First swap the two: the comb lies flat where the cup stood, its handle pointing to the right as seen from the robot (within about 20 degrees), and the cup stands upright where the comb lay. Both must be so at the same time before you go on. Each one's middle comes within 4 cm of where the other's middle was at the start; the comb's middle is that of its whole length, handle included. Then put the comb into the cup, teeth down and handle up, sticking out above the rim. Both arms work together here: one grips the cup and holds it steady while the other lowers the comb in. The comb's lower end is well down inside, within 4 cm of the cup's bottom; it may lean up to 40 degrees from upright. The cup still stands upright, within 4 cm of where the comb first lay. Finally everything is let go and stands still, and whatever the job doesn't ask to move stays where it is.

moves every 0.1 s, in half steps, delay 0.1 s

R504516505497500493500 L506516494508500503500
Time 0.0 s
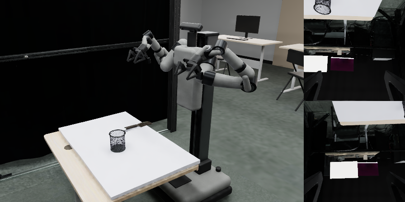C519 R464586687437563455555496417089e525598768 L535583581433560456556501417089e633598605

R508528510494500487500 L511528491515502503500
R515562517490496472500 L519558482527502506500
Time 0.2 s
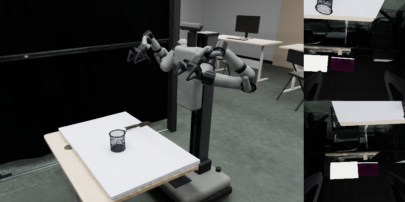C519 R464587687438564454555494417089e526598768 L536585580432561459556505417089e634600606

R522586517487494462500e534550489 L520580477538504508500e490568537
R520606513487494458500e532556485 L505598470539502509500e478576529
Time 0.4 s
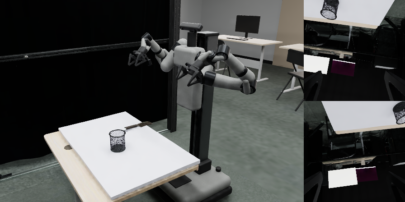C519 R466595689448569450556484419089e529601768 L537593578431565468554517418089e634605609

R519604501484490458500 L483596467537502513500
R511610483486486460500 L458596472534502510500
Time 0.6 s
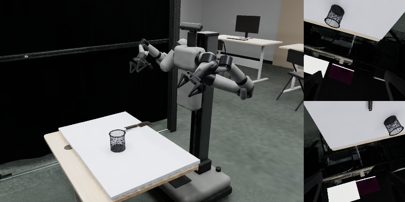C519 R469606689462575445554470422089e532607767 L537604575428567479553531421089e632612612

R502614475490486465500 L439590472527500506500
R497606457494484472500 L420574476518498505491
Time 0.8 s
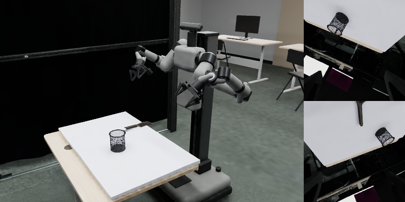C519 R471619687478577440553457427089e532610766 L533616573427567488551543426089e629617612

R490598446497484479500 L409564478512498503491
R482588433501482484492e431526471 L400554481506498499487
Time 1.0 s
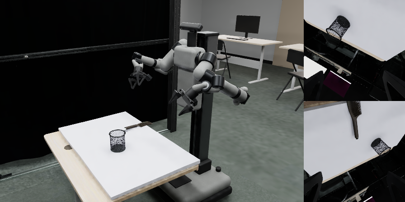C519 R472631682491577437552449431089e528613764 L524625571427568493551549429082e625619609

R475582426505482489492e417514466 L396548484503498495492
R466568425509484497489 L393540484498496492487
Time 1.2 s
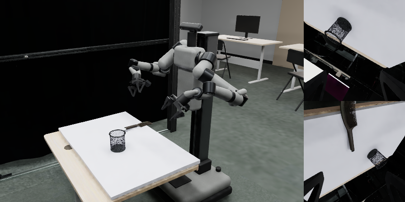C519 R473641674503578437553445435083e521615761 L514633571428569496552550431073e621619604

R465560422512484501494 L392536481494494487492
R464550428515486503491 L394528482491494482488
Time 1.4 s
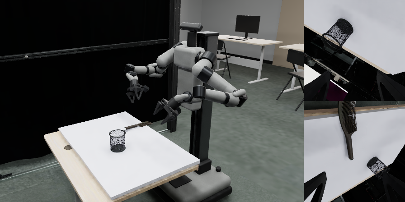C519 R472649666510579440556446437076e512615757 L503639571430572497555550433065e616616596

R460542433517488504494 L396520479487492480492
R459536435523488506491e407464434 L390512482483492475485
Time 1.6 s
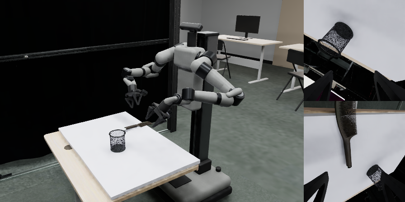C519 R471656658516582445558448438071e502613752 L493645572437577495559544433056e608611588

R459532432526490508494e416470418 L379506487484490470490
R458524434532490509489 L384494495483490467488
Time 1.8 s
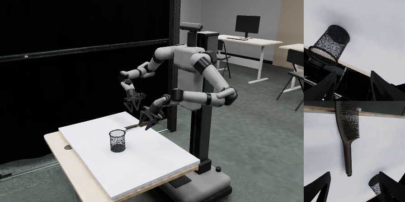C519 R470662653520587454561452436065e494610745 L483651572448585490566533433046e595609583

R463522432539488507492 L394488504486492464493
R482512445542490502489 L423488511489494466500
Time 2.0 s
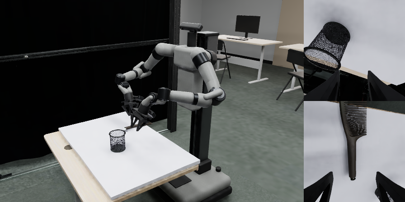C519 R467667648519593468564464432057e486607735 L473652572461590484572520434038e580608582

R494496451543492497494 L445488511490496472500
R500492471544496495494 L466488508493498481500
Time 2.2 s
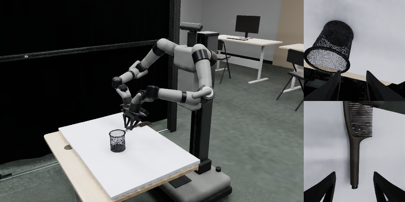C519 R466670644521597486567475430050e480602724 L466652573472594480575509435036e567606583

R502490482542500494500 L481492504496498485500
R506488492533502493500 L493494500498498492500e482462491
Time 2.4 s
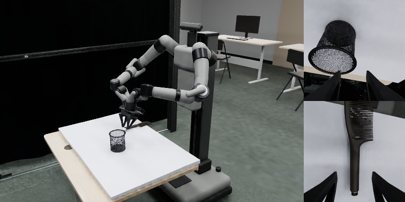C519 R467670643523597503568486428047e476596714 L463652575478595478576503435036e561604584

R507488497525502495500 L497494493e496462485
R508490498518502495500 L496488488
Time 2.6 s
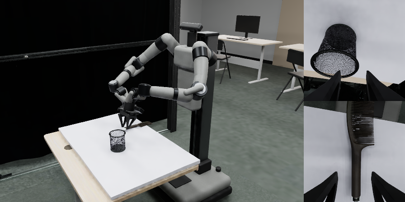C519 R468670644525596515567494426046e475592707 L462653577481596479575500434036e559602584

R508494498515502496500e496456459 L501490481
R505494496507502497500e497464472 L500496493
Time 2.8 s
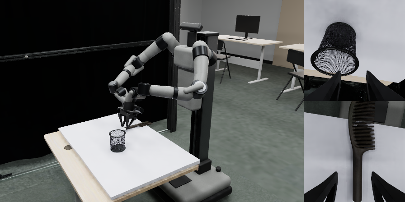C519 R469670645527594522567498426046e474589704 L462652576481596478576500435036e559600583

R498486484 L500496493e502486494
R497488483 L499496494e502486494
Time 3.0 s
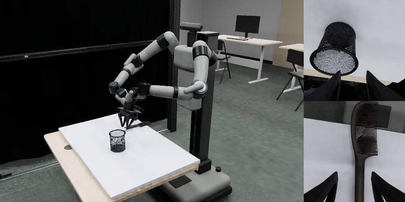C519 R469671646527593525568500426046e474586701 L462652575481596478576500435036e559600583

R501492488 L499496494
R501494491
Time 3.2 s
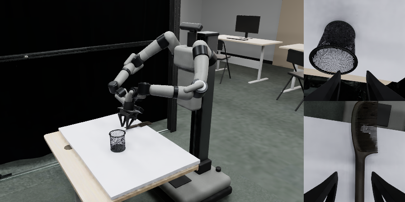C519 R469670646527593525568500426046e474586701 L462651575481595477576500435036e559599583

R501494491
R501494491
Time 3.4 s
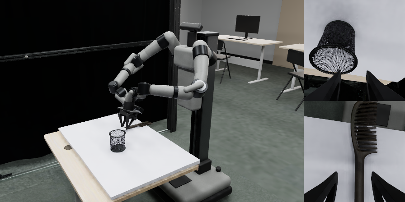C519 R469670646527593524567500426046e474586701 L462651575481595477576500435036e559599583

R502496494
R501498496
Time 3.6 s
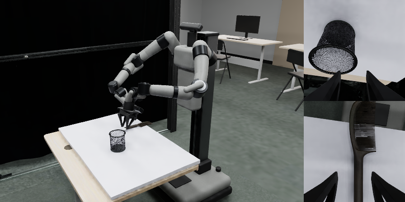C519 R469670645527593524567499426046e474586701 L462651575481595477576500435036e559599583

hold
hold
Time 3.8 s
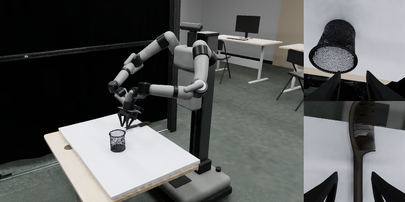C519 R469669645528593524567499426046e474586701 L462651574481595477576500435036e559598583

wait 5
R492504487501500503500 L495516489
R483508475501498503500 L488534478499498502500
R485536476501494506500 L486554474
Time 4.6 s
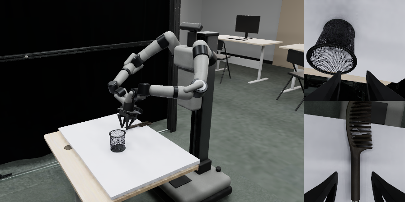C519 R469669642528593522566498425046e474586699 L461653572481595477577500437036e558598583

R488562489503490507500 L482564483
R507576512505492503500e515538474 L487556491501502498484
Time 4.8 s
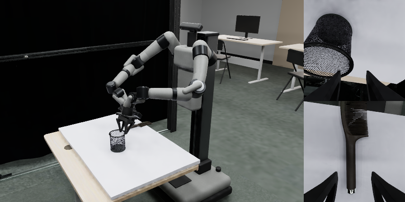C519 R466671638526594520567498425046e475588694 L460659569480595476578500437036e556599584

R516572523506496502500e512532493 L492540497501500498484
R506550523505496503493 L492516504502502501492
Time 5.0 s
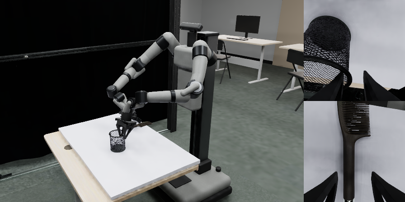C519 R467677638526594521567498426046e477592692 L459664568481595476578500437023e554601586

R503538521505498503493 L495504504
R497524519504498505460 L501502503500502500481
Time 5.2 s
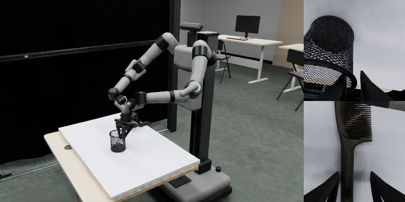C519 R469681639526594522568498426041e477595692 L458665568480595477578501437019e553601587

R494516516504496505460 L502502501498502499481
R491510513504496505475 L501502503498502499491
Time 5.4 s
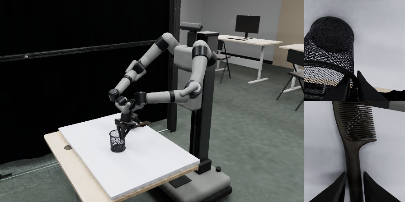C519 R469682639527594522568498426021e478595692 L458665568480595477578501437010e553601587

R490510515504498505482 L501502503500502500491
R492510516504498505483 L501502503500500500491
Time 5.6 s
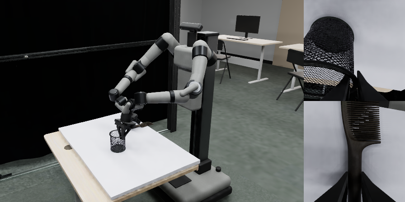C519 R469682639526594521568498426018e478596692 L458665568480595476578500437010e553601587

R492512516505498503483
R494490513 L503484499
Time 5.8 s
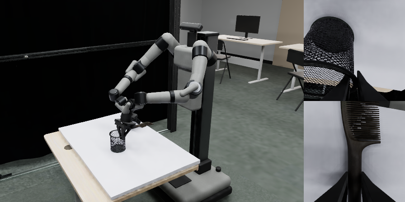C519 R469683639526594522568498427018e478596692 L458665568480595476578500437010e553601587

R494470508503502502490 L506464499
R493454486500522500490 L530448477500504500491
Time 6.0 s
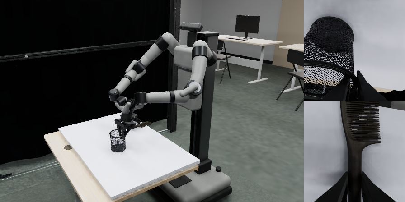C519 R469682641525594523568500427018e477595693 L459664569481595477578500437010e554601586

R483440453496540499490 L559444448497506501491
R482456440493548500490 L589460417496506499491
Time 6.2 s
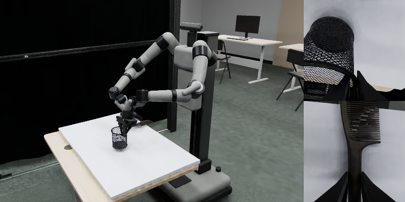C519 R468678638527594521560500420018e476592694 L462660568480596479576502435010e558600584

R485478440494552498490 L604480413497508498491e584488467
R489492440493554496490 L605492418500508500491e583494476
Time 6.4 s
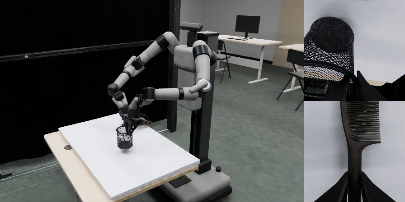C519 R464675632527595515546501411018e475589695 L471656559479595477574500433010e565597580

R490494438493556496490 L601500430501510498491
R494492433492556494490 L587498445501510498491
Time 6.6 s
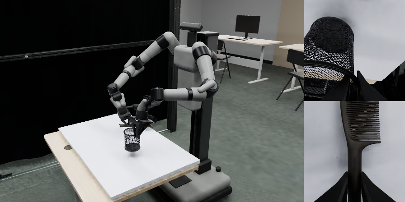C519 R462675627529595508528500404018e475589695 L481655551479595479572501430010e573596577

R494490433492554494490 L570490445
R493492435492554494490 L547490462499504502491
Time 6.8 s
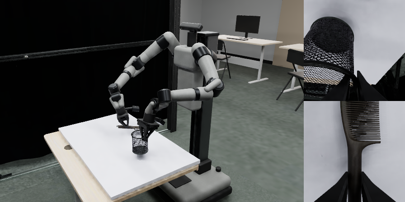C519 R460675621529596501508498400018e476590695 L490656545479596480570501428010e579594576

R494492433491554496490 L531492475
R496492430491554496490e508524496 L514496490
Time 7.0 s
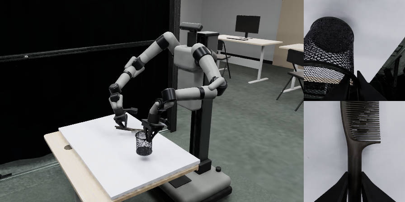C519 R458675616528596493488497401018e476590695 L495655541478595480569500428010e582593575

R499492430492552494490e509528489 L501494498e503508502
R499496432492552494490 L496492502e501510503
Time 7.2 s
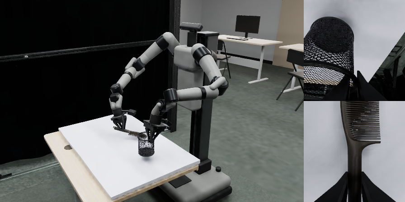C519 R456674609525596486468494405018e476592695 L496655540479596480569500428010e583593575

R497496433492552494490 L496496502
R497490428490552493490 L496498502
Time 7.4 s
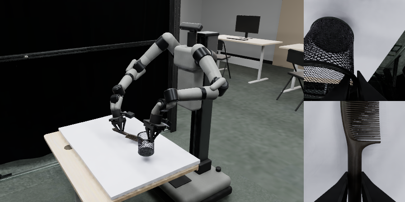C519 R454675604521596480451492413018e477595693 L496655540478595480569500428010e583594575

R500490428490554493490 L496494499
R502500432492552494490 L497496501
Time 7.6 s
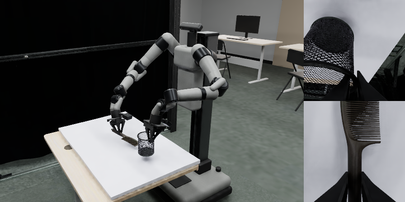C519 R452673597516595473435489424018e479596689 L496655541478596480569501428010e583594575

R500506438493550493490
R504528455494534494490
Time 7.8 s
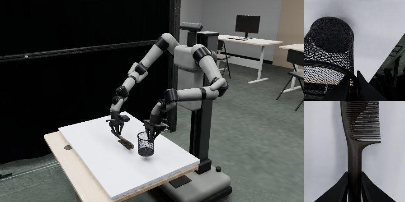C519 R450674591510594468422488438018e481598684 L496655541478596480569500428010e583594575

R508546469494520494490e531532461
R510550485498510496490e526528472
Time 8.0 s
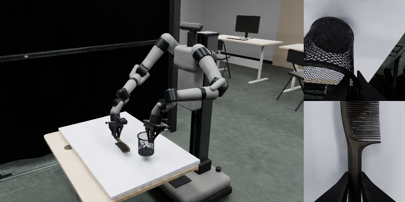C519 R449677587508593465415488448018e483600680 L496655541478596480569500428010e583594575

R511542491
R508516488
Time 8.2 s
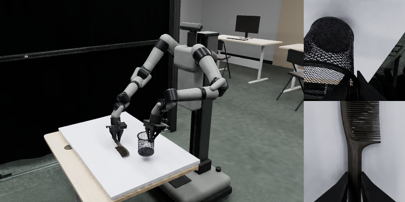C519 R450682587508593465414489451018e486603677 L496655541478596480569500428010e583594575

R507500490
R505500496
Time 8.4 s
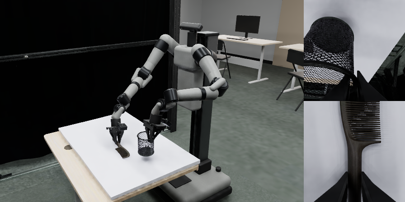C519 R450683586508593465414489451018e486603676 L496655541478595480569500428010e583594575

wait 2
R503500499500498500522
R501500498500498500522
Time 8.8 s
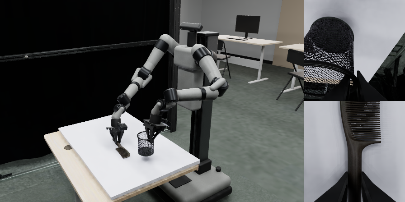C519 R450683586508593464414489451019e486603676 L496655541478595480569500428010e583594575

R501500498500498500519
hold
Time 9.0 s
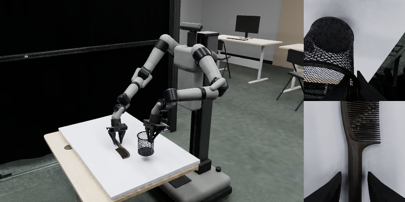C519 R450683585508593464414489450037e487603676 L496655541478595480569500427010e583594575

hold
hold
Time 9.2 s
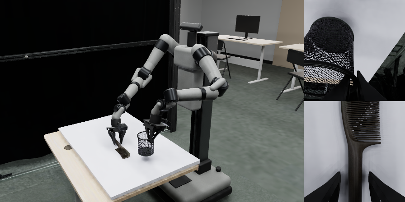C519 R450683585508593464414488450038e487603676 L496655541478595480569500427010e583594575

hold
R500480500
R500462500
R503436524502490504500
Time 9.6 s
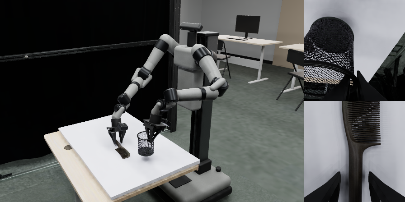C519 R451681585507593465415488449038e486603677 L496655541478595480569500427010e583594575

R503418545502478508500
R499438574503466514500
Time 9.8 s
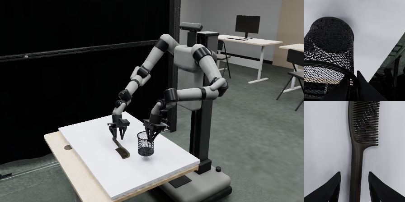C519 R452674586507594465419485443038e483601682 L496655541478595480569500427010e583594575

R496468593505460518500
R504484599506456516500
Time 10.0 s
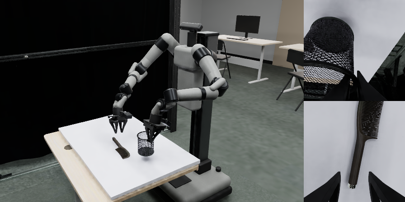C519 R452667593504594466429479433038e479597692 L496655541478595480569500427010e583594575

R507484598508456517500e481466598
R504478592506454521500e487460592 L496500521500504500491
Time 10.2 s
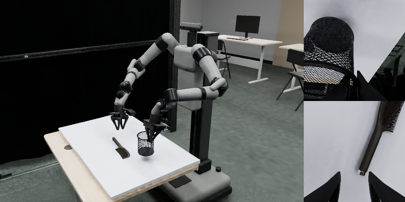C519 R454667603504595469443477421038e476594701 L496655541478595480569500427010e583594575

R500476591503452524500 L492500541500506500491
R499482595506454523500 L486504575500510500491
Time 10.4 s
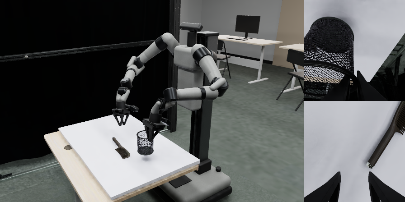C519 R455664611503595470460474412038e475590710 L494653543477595480567501426010e584594575

R494476592505456525500 L490512592499510497491
R495472588502454526500 L487514614501514498491
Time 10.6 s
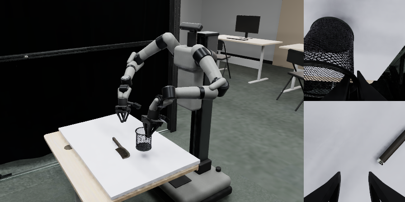C519 R456663620500596472478473406038e475584718 L492653552476595480564500423010e585594575

R497472587502454526500 L482508618500514500491e504534512
R498476590505454525500e517450569 L481508622501514498491e494542516
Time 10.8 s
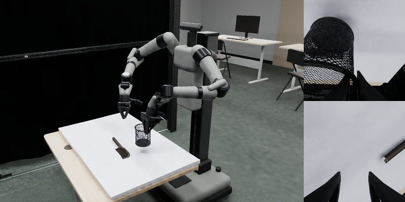C519 R457660628497596472497472404038e475579724 L491653563475595481559499420010e585596576

R501474589505454525500e521454567 L478510627503514499491
R502476588503454524500 L475508632504516501491
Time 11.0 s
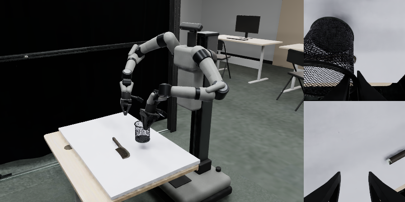C519 R457658637493596473517474405038e477574731 L489653575475595482555498416010e585600578

R501476589503454524500 L474504627502516501491
R501476585504456522500 L473502624502514501491
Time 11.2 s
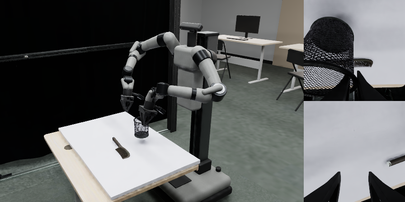C519 R458656645490595472536477409038e479569736 L487654589474595484549499413010e582603580

R502474580503460521500 L472500625502514501491
R502478566503468517500 L470500624502514501491
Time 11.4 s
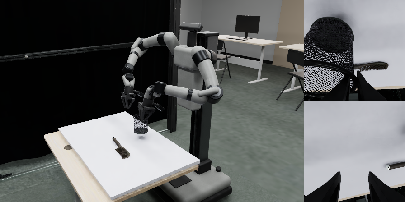C519 R458654653487595471552482416038e482564741 L484655602474596487544500410010e579607582

R502484554503474514500 L469496626501516503491e444512523
R502486537501478510500 L470500617501514503491e443504520
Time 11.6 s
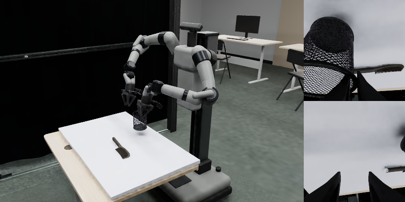C519 R458652659485594470562486423038e485560745 L482655615473596489539500408010e574610585

R506488535502482508500 L471504605499512502491
R500492522501490506500 L479532561
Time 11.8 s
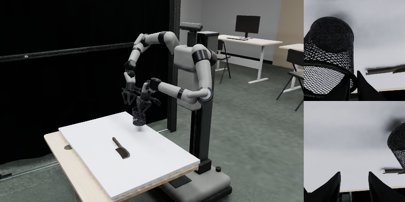C519 R459651663484594469568488428038e487558747 L479655628471595491533501406010e568611587

R502494508 L490556534502502501491
R500496500 L498560506e499498502
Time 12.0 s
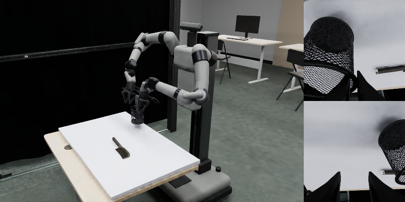C519 R459651665483594469570489430038e488557748 L477656634469595490531500405010e565613590

R501496498 L508550503e498486492
R501496498 L501518496
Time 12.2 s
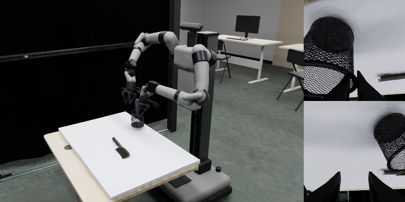C519 R459651665483594469570489430038e488557748 L478663636470595492530501405010e565613591

L495506489
L498506496
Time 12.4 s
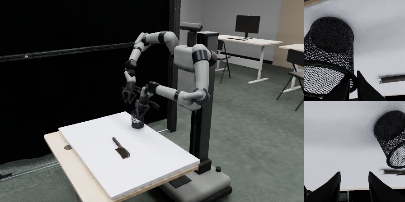C519 R459651665483594469570489430038e488556748 L477664635470595491530501405010e565612590

L499508497
L499508497
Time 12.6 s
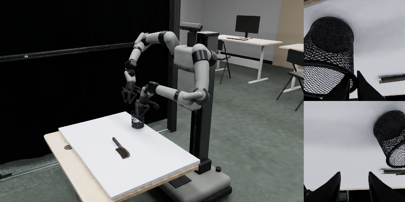C519 R459650664483594469570489430038e488556748 L477664635470595491530501405010e565612590

L499506497
L501506498
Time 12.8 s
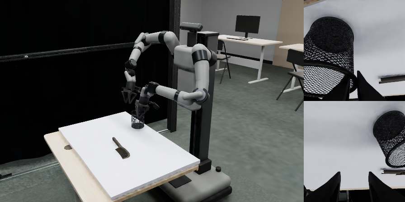C519 R459650664483594469570489430038e488556748 L477664635470595491531501405010e565612590

hold
hold
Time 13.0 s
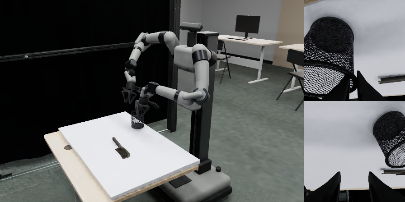C519 R459650665483594469570489430038e488556748 L477664635470595491531501405010e565612590

L500502500501500498523
L500502500501500498523
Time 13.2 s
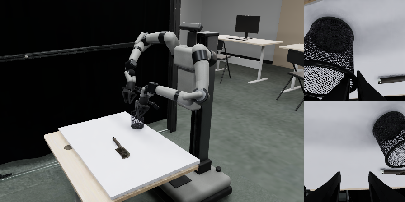C519 R459650665483594469570489430038e488556748 L477664635470595491531501405011e565612590

L502500501500500500519
hold
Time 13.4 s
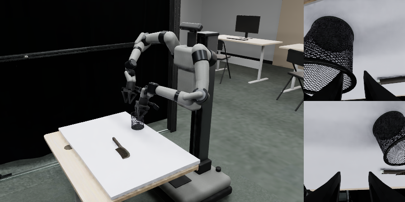C519 R459650665483594469570489430038e488556748 L477665634471595491531501405030e565612590

hold
hold
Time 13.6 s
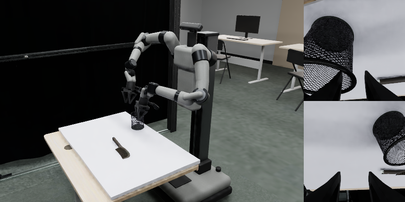C519 R459650665483594469570489430038e488556748 L477665634471595491531501405031e565612590

hold
L505482503
L509464504
L506450487501486498500
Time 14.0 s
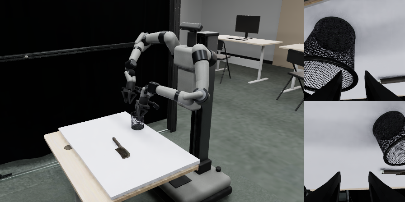C519 R459650665483594469570489430038e488556748 L478663635471595492531502405031e565612589

L500450471504472498500e502456472
L485476454507460497500e501462477
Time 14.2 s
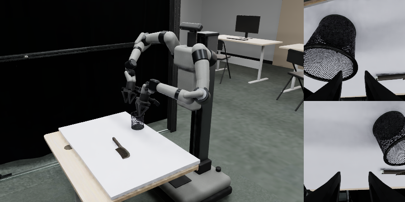C519 R459650665483594469570489430038e488556748 L478658634472596492538503407031e565609588

L474498445507454497500
L472516445511448495500
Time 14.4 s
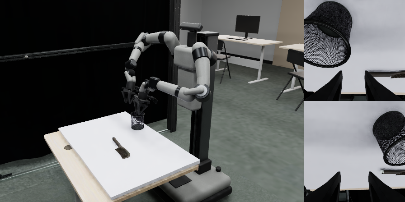C519 R459650665483594469570489430038e488556748 L476655630473596490551506414031e565606586

L476524446512448493500
L474522452512450493506e487496501
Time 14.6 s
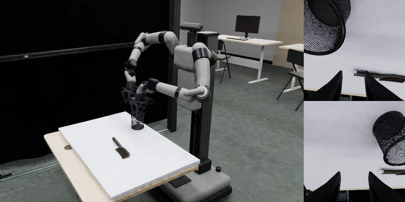C519 R459650665483594469570489430038e488556748 L473656623476597489567508426031e565607586

L473522451512450493506e484488499
R506500494 L468514447509450497505
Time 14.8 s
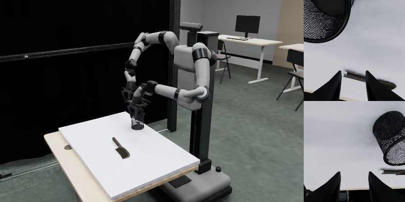C519 R459650665483594469570489430038e488556748 L471659618481598490580509440035e564608587

R512500489 L465510448511450498500
R523500479 L470516451512450496500
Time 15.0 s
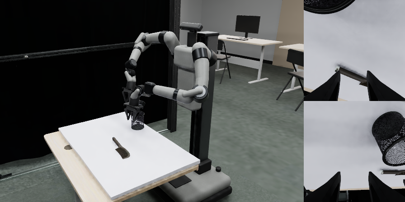C519 R460650664484594469571489430038e488556748 L466659613483598490589511456038e562608587

R529500474 L476526453512450493500e473496508
R536498464 L475524455512450493500e468488508
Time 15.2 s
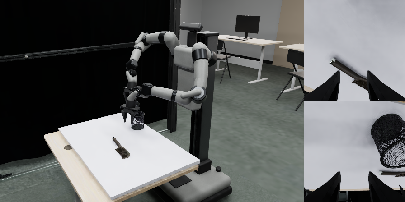C519 R462651663483594470571491430038e488557748 L463661607486599491596511474038e560609589

R537498462 L467512449511452498500
R534498467 L461506450512450501505
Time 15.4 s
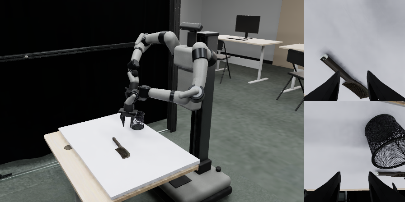C519 R465651660482594470571491430038e487558747 L461664602490599493599510492038e557608590

R530498472 L468514455512450496505
R523500479 L472518460513454494500e456484516
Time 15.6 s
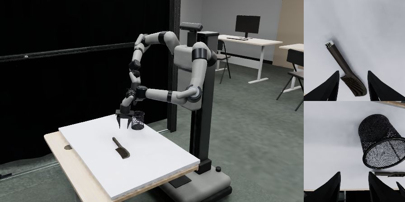C519 R468650658482594470571491431038e486558746 L457664596490599495599510511041e554609592

R518500483 L473516461511456495500e454478515
R512500489 L473504465506464499500
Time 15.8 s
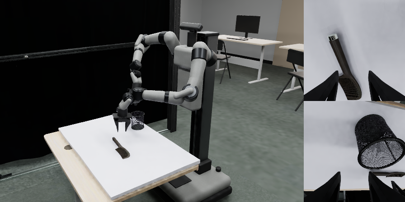C519 R469650656482594470572491431038e486559745 L455667592494600499596506528042e549608594

R507500493 L473498475504472501500
R506500494 L482502481506478499500
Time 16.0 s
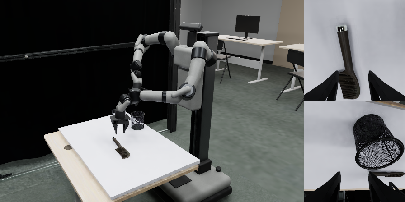C519 R470650656482594469572491431038e486559745 L453667589494600500592505540042e546606595

R506500494 L487506480506480499500e474476507
R506500494 L492502487503490499500e483478501
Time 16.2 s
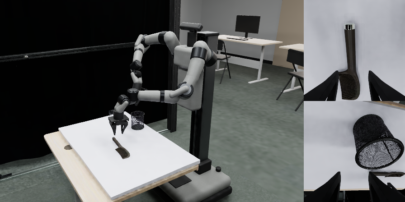C519 R470650656482594469572491431038e486559745 L451668587494600502588504547042e543606596

R505500496 L494496494
R502500497 L497498501
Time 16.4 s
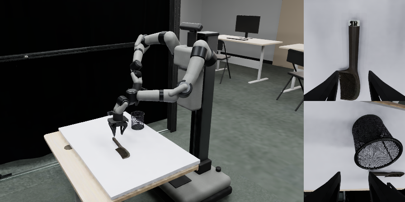C519 R470650655483594469571490430038e486559745 L451668586494600503587503550042e542604596

hold
hold
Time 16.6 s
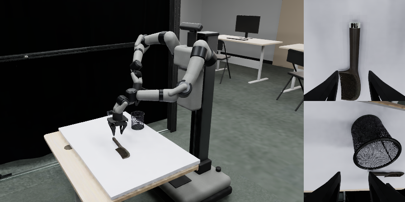C519 R470650655483594469571490430038e486559745 L450668586494600503587504550042e542604596

hold
hold
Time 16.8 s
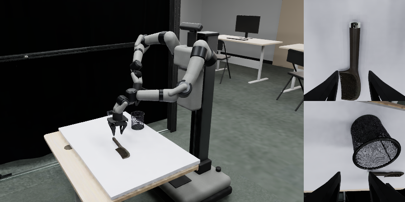C519 R471650655484594469571490430038e486559745 L450668586494600503587504550042e542604596

R496508495501494498500 L502514497497500501500
R494516491502488497500 L503528495
R489530483505476496500 L506550494496500499500
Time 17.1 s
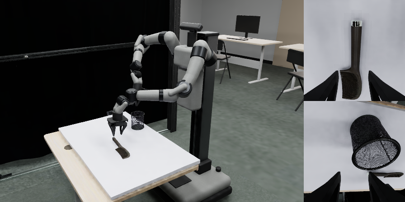C519 R470651654485594469572489431038e485560744 L450669585494600501587505550042e542604597

R484542477507468497500 L508570498496498499500
R484552477504476501494 L506566502
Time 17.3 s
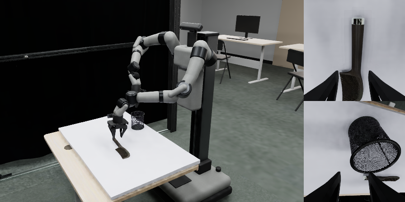C519 R469654652490595470577488437038e482563741 L451674584493600499586506550042e541605598

R489552481501488503494 L501554506
R493542488501494503483 L496534507
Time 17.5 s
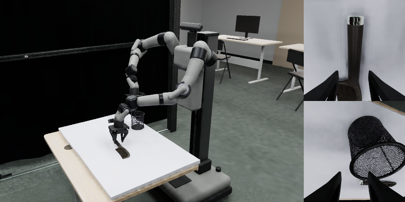C519 R468659650493595470580488442034e480568737 L452681584494600498586506551042e541607600

R490532493502496504487 L496524507
R491514496501496506482 L496514507502502501460
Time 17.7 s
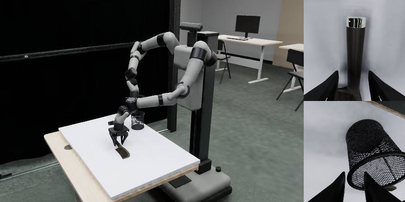C519 R469663649494595470581487442022e479571736 L451683584494600498586506551042e539607601

R490506501501496506489 L501508503502502501460
R489504505501496506495 L501504503500500500473
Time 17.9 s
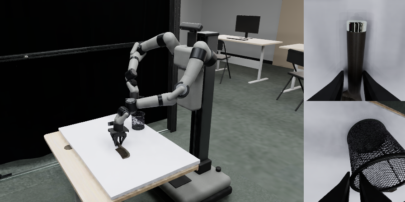C519 R469664648494595470581487443011e479572735 L451684584494600498586506550022e539607602

R489502502501498506500 L501504503500500500483
R491502503 L501504503500500500483
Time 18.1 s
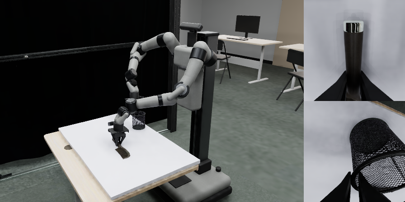C519 R469664648494595470581487443010e479572735 L451684584494600498586506550018e539607602

R491502503 L501504503502500501483
R492502502 L501482503
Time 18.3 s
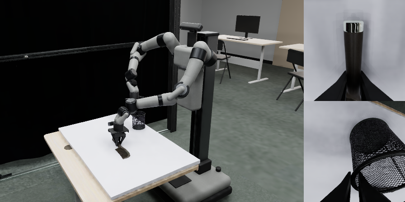C519 R468664648493595470581488443010e479572735 L451684584494600498586506550018e539607602

R496502502 L501462503
R496502502 L506424506506500502490
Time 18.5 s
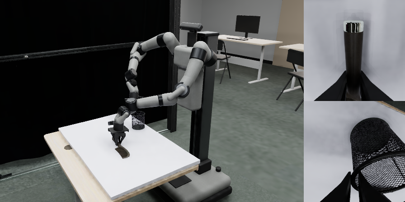C519 R468664648492595470582489443010e479572735 L451683585493600499587507550018e540608601

L511392505509500504490
L526382519523502513490
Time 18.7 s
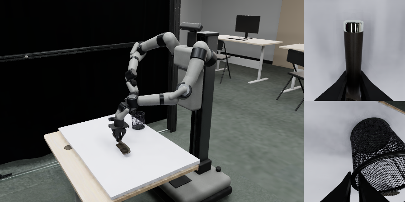C519 R468664648492595470582489443010e479572735 L451675587492600503587505550018e543607598

L543390533537502520490
L562418541546500518490e598504447
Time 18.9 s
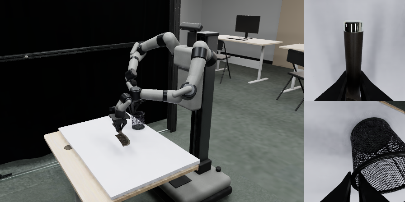C519 R468664648492595470582489443010e479572735 L452661591485598513587507549018e550606592

L569444544549502516490e596510460
L566446546547502519490
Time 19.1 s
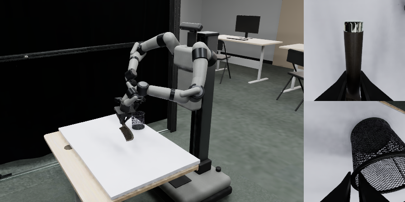C519 R467664648492595470582489443010e479572735 L459653595478593530587504549018e559607587

L560438547548502522490
L561440557548506522490
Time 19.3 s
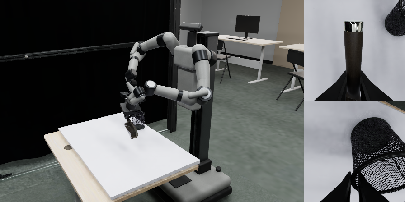C519 R467664648492595470582489443010e479572735 L464646600471584546587503550018e568610586

L562442558549506520490e579532507
L561442560551506522490e576530512
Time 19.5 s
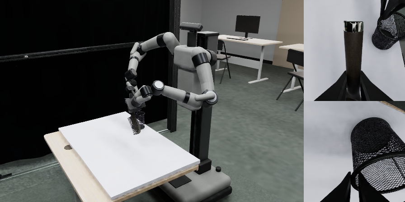C519 R467664648492595470582489443010e479572735 L470638605465572561587501549018e576614586

L557438555548504522490
L551446558548504522490
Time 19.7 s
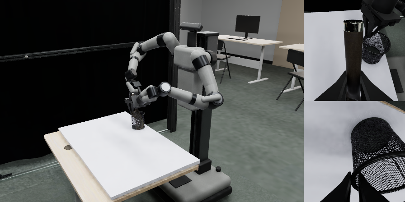C519 R467664648492595470582489443010e479572735 L476631610461557572588500548018e584618588

L543454562551506522490
L525466560552504523490e533546551
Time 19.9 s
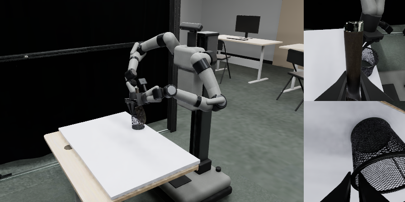C519 R467664648492595470582489443010e479572735 L481626616458540581588499547018e589623592

L515468560551504524490e525540550
L504480555549504523490
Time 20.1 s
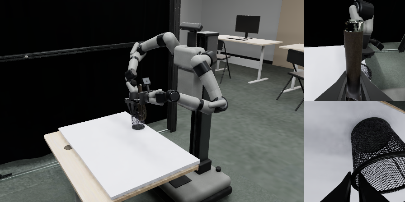C519 R467664648492595470582489443010e479572735 L483622622456521587589498545018e592628598

L496490553549504523490
L492498545543504519490
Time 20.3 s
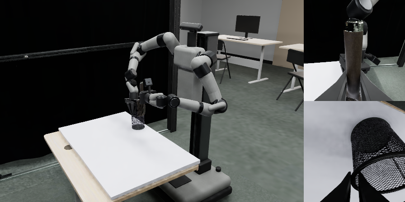C519 R467664648492595470582489443010e479572735 L483620628457503590590498543018e592632604

L492496538537504517490
L493494524526502512490e491514525
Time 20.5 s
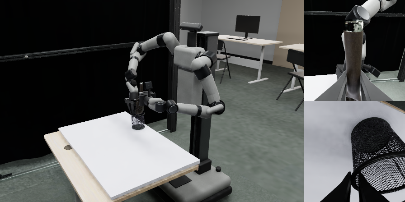C519 R467664648492595470582489443010e479572735 L482621632458487590590498543018e591636610

L495494518518502509490e495506511
L497498505507500504490
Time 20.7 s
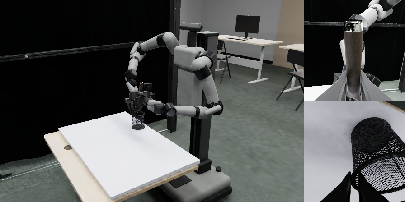C519 R467664648492595470582489443010e479572735 L481620635459477588591498542018e590637613

hold
L500494500
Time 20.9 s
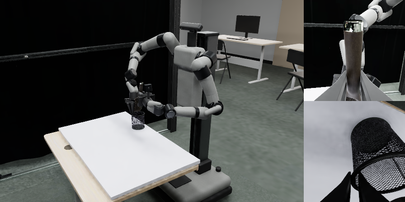C519 R467664648492595470582489443010e479572735 L481621635459476588591498541018e590637613

L500494500
L500496500
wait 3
L500516507
L499534516
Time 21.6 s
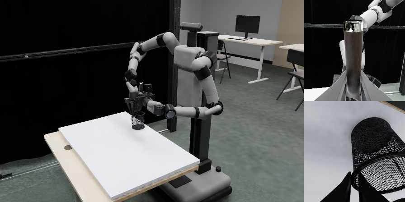C519 R467664648492595470582489443010e479572735 L481620635459475588591498542018e590637613

L497558519
L498572518
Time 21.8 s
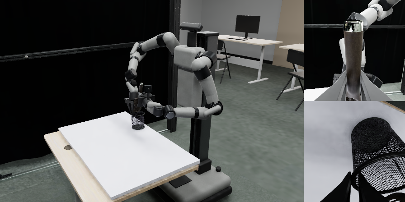C519 R467664648492595470582489443010e479572735 L481624637459475588591499542018e590638614

L498574518
L497570519e491502506
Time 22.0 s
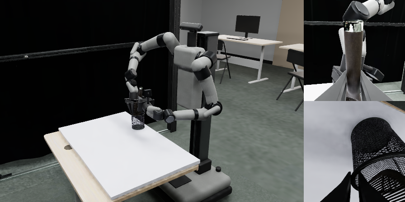C519 R467664648492595470582489443010e479572735 L480631638459475588591499542018e590639616

L498564518e488500499
L498560513
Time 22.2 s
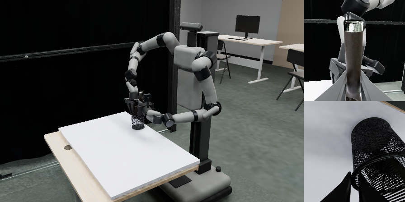C519 R467664648492595470582489443010e479572735 L480638640459474588591498542018e589639618

L497544508
L498530511
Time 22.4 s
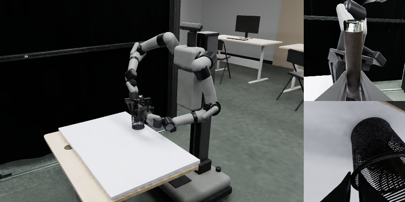C519 R467664648492595470582489443010e479572735 L480644641458475587590498542018e588639618

L499514509
L501506506e495496489
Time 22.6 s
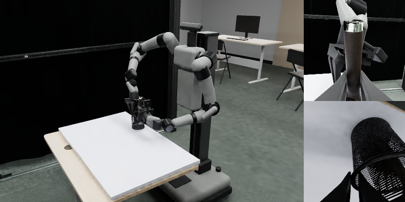C519 R467664648492595470582489443010e479572735 L479646641458475587590498543018e587640619

L502502504e497494486
hold
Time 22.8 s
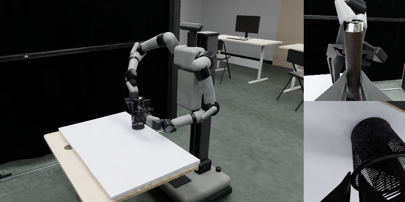C519 R467664648492595470582489443010e479572735 L479646642459475588591499542018e586640618

L499504497
hold
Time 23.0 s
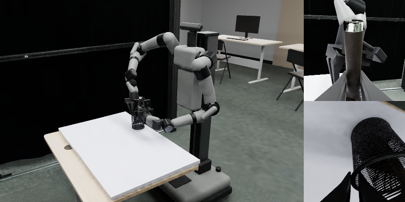C519 R467664648492595470582489443010e479572735 L479646642460475588591499541018e586639618

hold
hold
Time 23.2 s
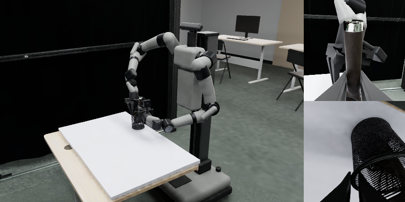C519 R467664648492595470582489443010e479572735 L479646642459475588591498541018e586639618

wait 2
L500502500500500500533
L500502500500500500533
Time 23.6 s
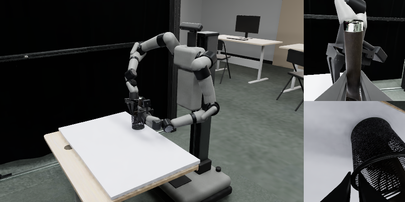C519 R467664648492595470582489443010e479572735 L479646642459475588591498541020e586639618

L502500501500500500527
L502498501500500500508
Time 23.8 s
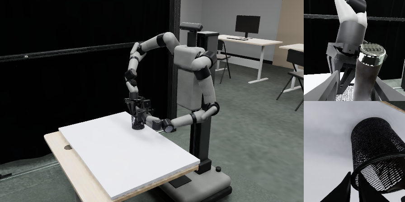C519 R467664648492595470582489443010e479572735 L479647642459475588591498542045e586639617

hold
hold
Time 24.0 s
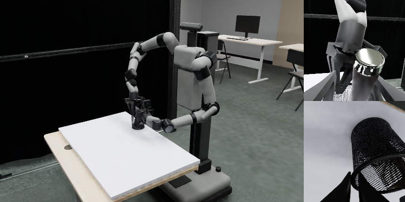C519 R467664648492595470582489443010e479572735 L479647642459475588591498541049e586639617

hold
L507496483
L513490466
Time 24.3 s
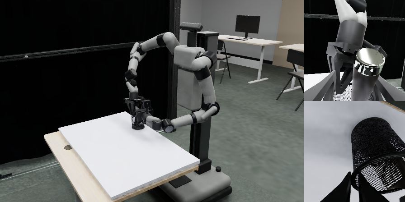C519 R467664648492595470582489443010e479572735 L479647642459475588591498542049e587639617

L528482429
L536474409496504499500
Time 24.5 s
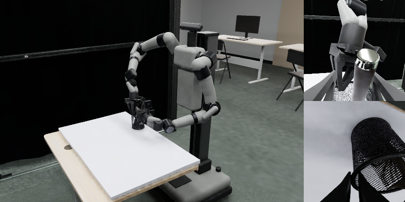C519 R467664648492595470582489443010e479572735 L481645637458474587591498542049e588638615

R500500500500500500518 L540464397484502494500e533452418
R500500500500500500518 L542452401478502493500e539438408
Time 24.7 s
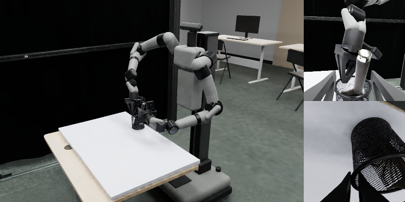C519 R467664648492595470582489443013e479572735 L485643627459476588591498542049e591636610

R501480506500500500512 L534454412475502491500
R503460509 L527462427478502490500
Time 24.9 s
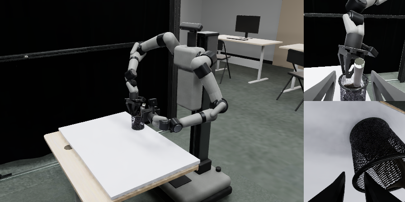C519 R467664649492595471582489443026e479571735 L489638616458484589591499542049e595630602

R493432529 L522474457486504493500
R484412542 L517482471489502495500e514460464
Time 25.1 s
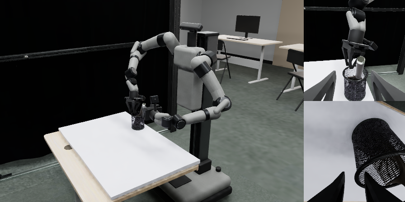C519 R467660651491595471582491444027e480568737 L491634609458492590590500543049e597625596

R470420549 L511494488495502497500e509468472
R460434543 L502496497
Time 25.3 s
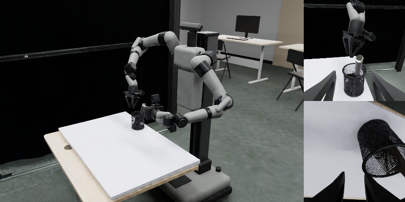C519 R464653656491596472582491444027e482562741 L492633607458495591591499542049e598622593

R473456530e517480525
R481468521e513490520
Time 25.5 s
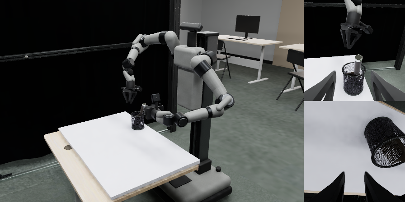C519 R460647660491595471582491444027e484558743 L493632607459496591591499541049e598620592

R501488510 Le499488490
R514502504 Le499488490
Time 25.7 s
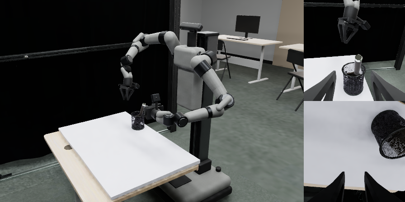C519 R457644662490595471582491443027e485557745 L493632607459495591591499541049e598620592

R511498495 L500502493
R509496497 L499502494
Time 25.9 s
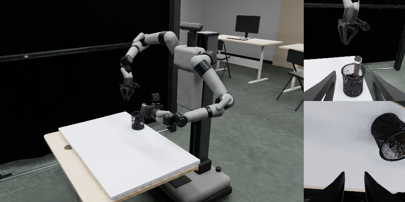C519 R457644662490595471582491443027e485557745 L492632608459495591591499541049e598619591

R509496497
R507498497
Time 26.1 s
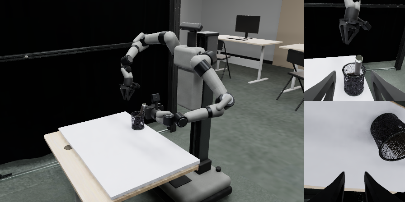C519 R457644662490595471582491443027e485557745 L492632607458495591591499542049e598619591

R504498498
R504498498
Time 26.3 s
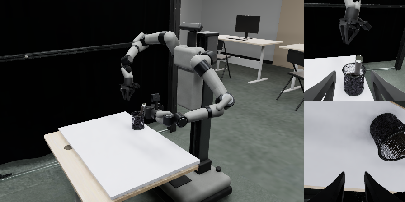C519 R458644662491595471582491443027e485557745 L492632607459495591591499541049e598619591

R504500498
R504500498
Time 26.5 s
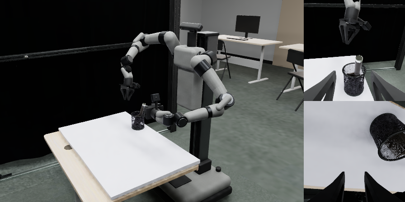C519 R458644662491595471582491443027e485557745 L492632607459495591591499541049e598619591

hold
hold
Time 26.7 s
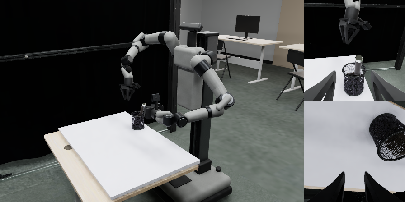C519 R458644662491595471582490443027e485557745 L492632607459495591591499541049e598619591

hold
hold
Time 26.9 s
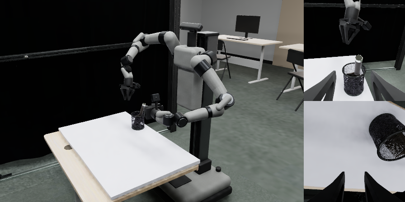C519 R458644662491595471582490443027e485557745 L492632607459495591591499541049e598619591

hold
hold
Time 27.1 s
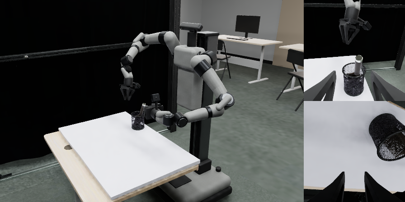C519 R458644662491595471582490443027e485557745 L492632607459495591591499541049e598619591

hold
hold
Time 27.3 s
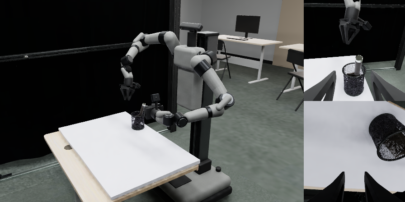C519 R458644662491595471582490443027e485557745 L492632607459495591591499541049e598619591

hold
hold
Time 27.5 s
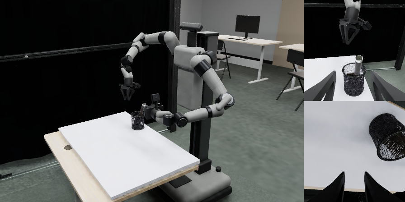C519 R458644662491595471582490443027e485557745 L492632607459495591591499541049e598619591

hold
hold
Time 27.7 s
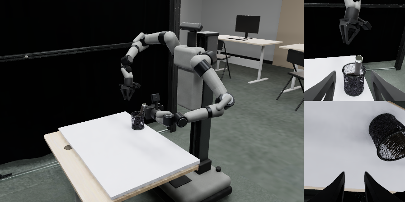C519 R458644662491595471582490443027e485557745 L492632607459495591591499541049e598619591

hold
hold
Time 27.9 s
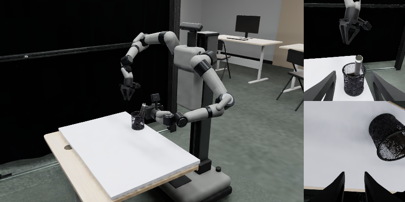C519 R458644662491595471582490443027e485557745 L492632607459495591591499541049e598619591

done
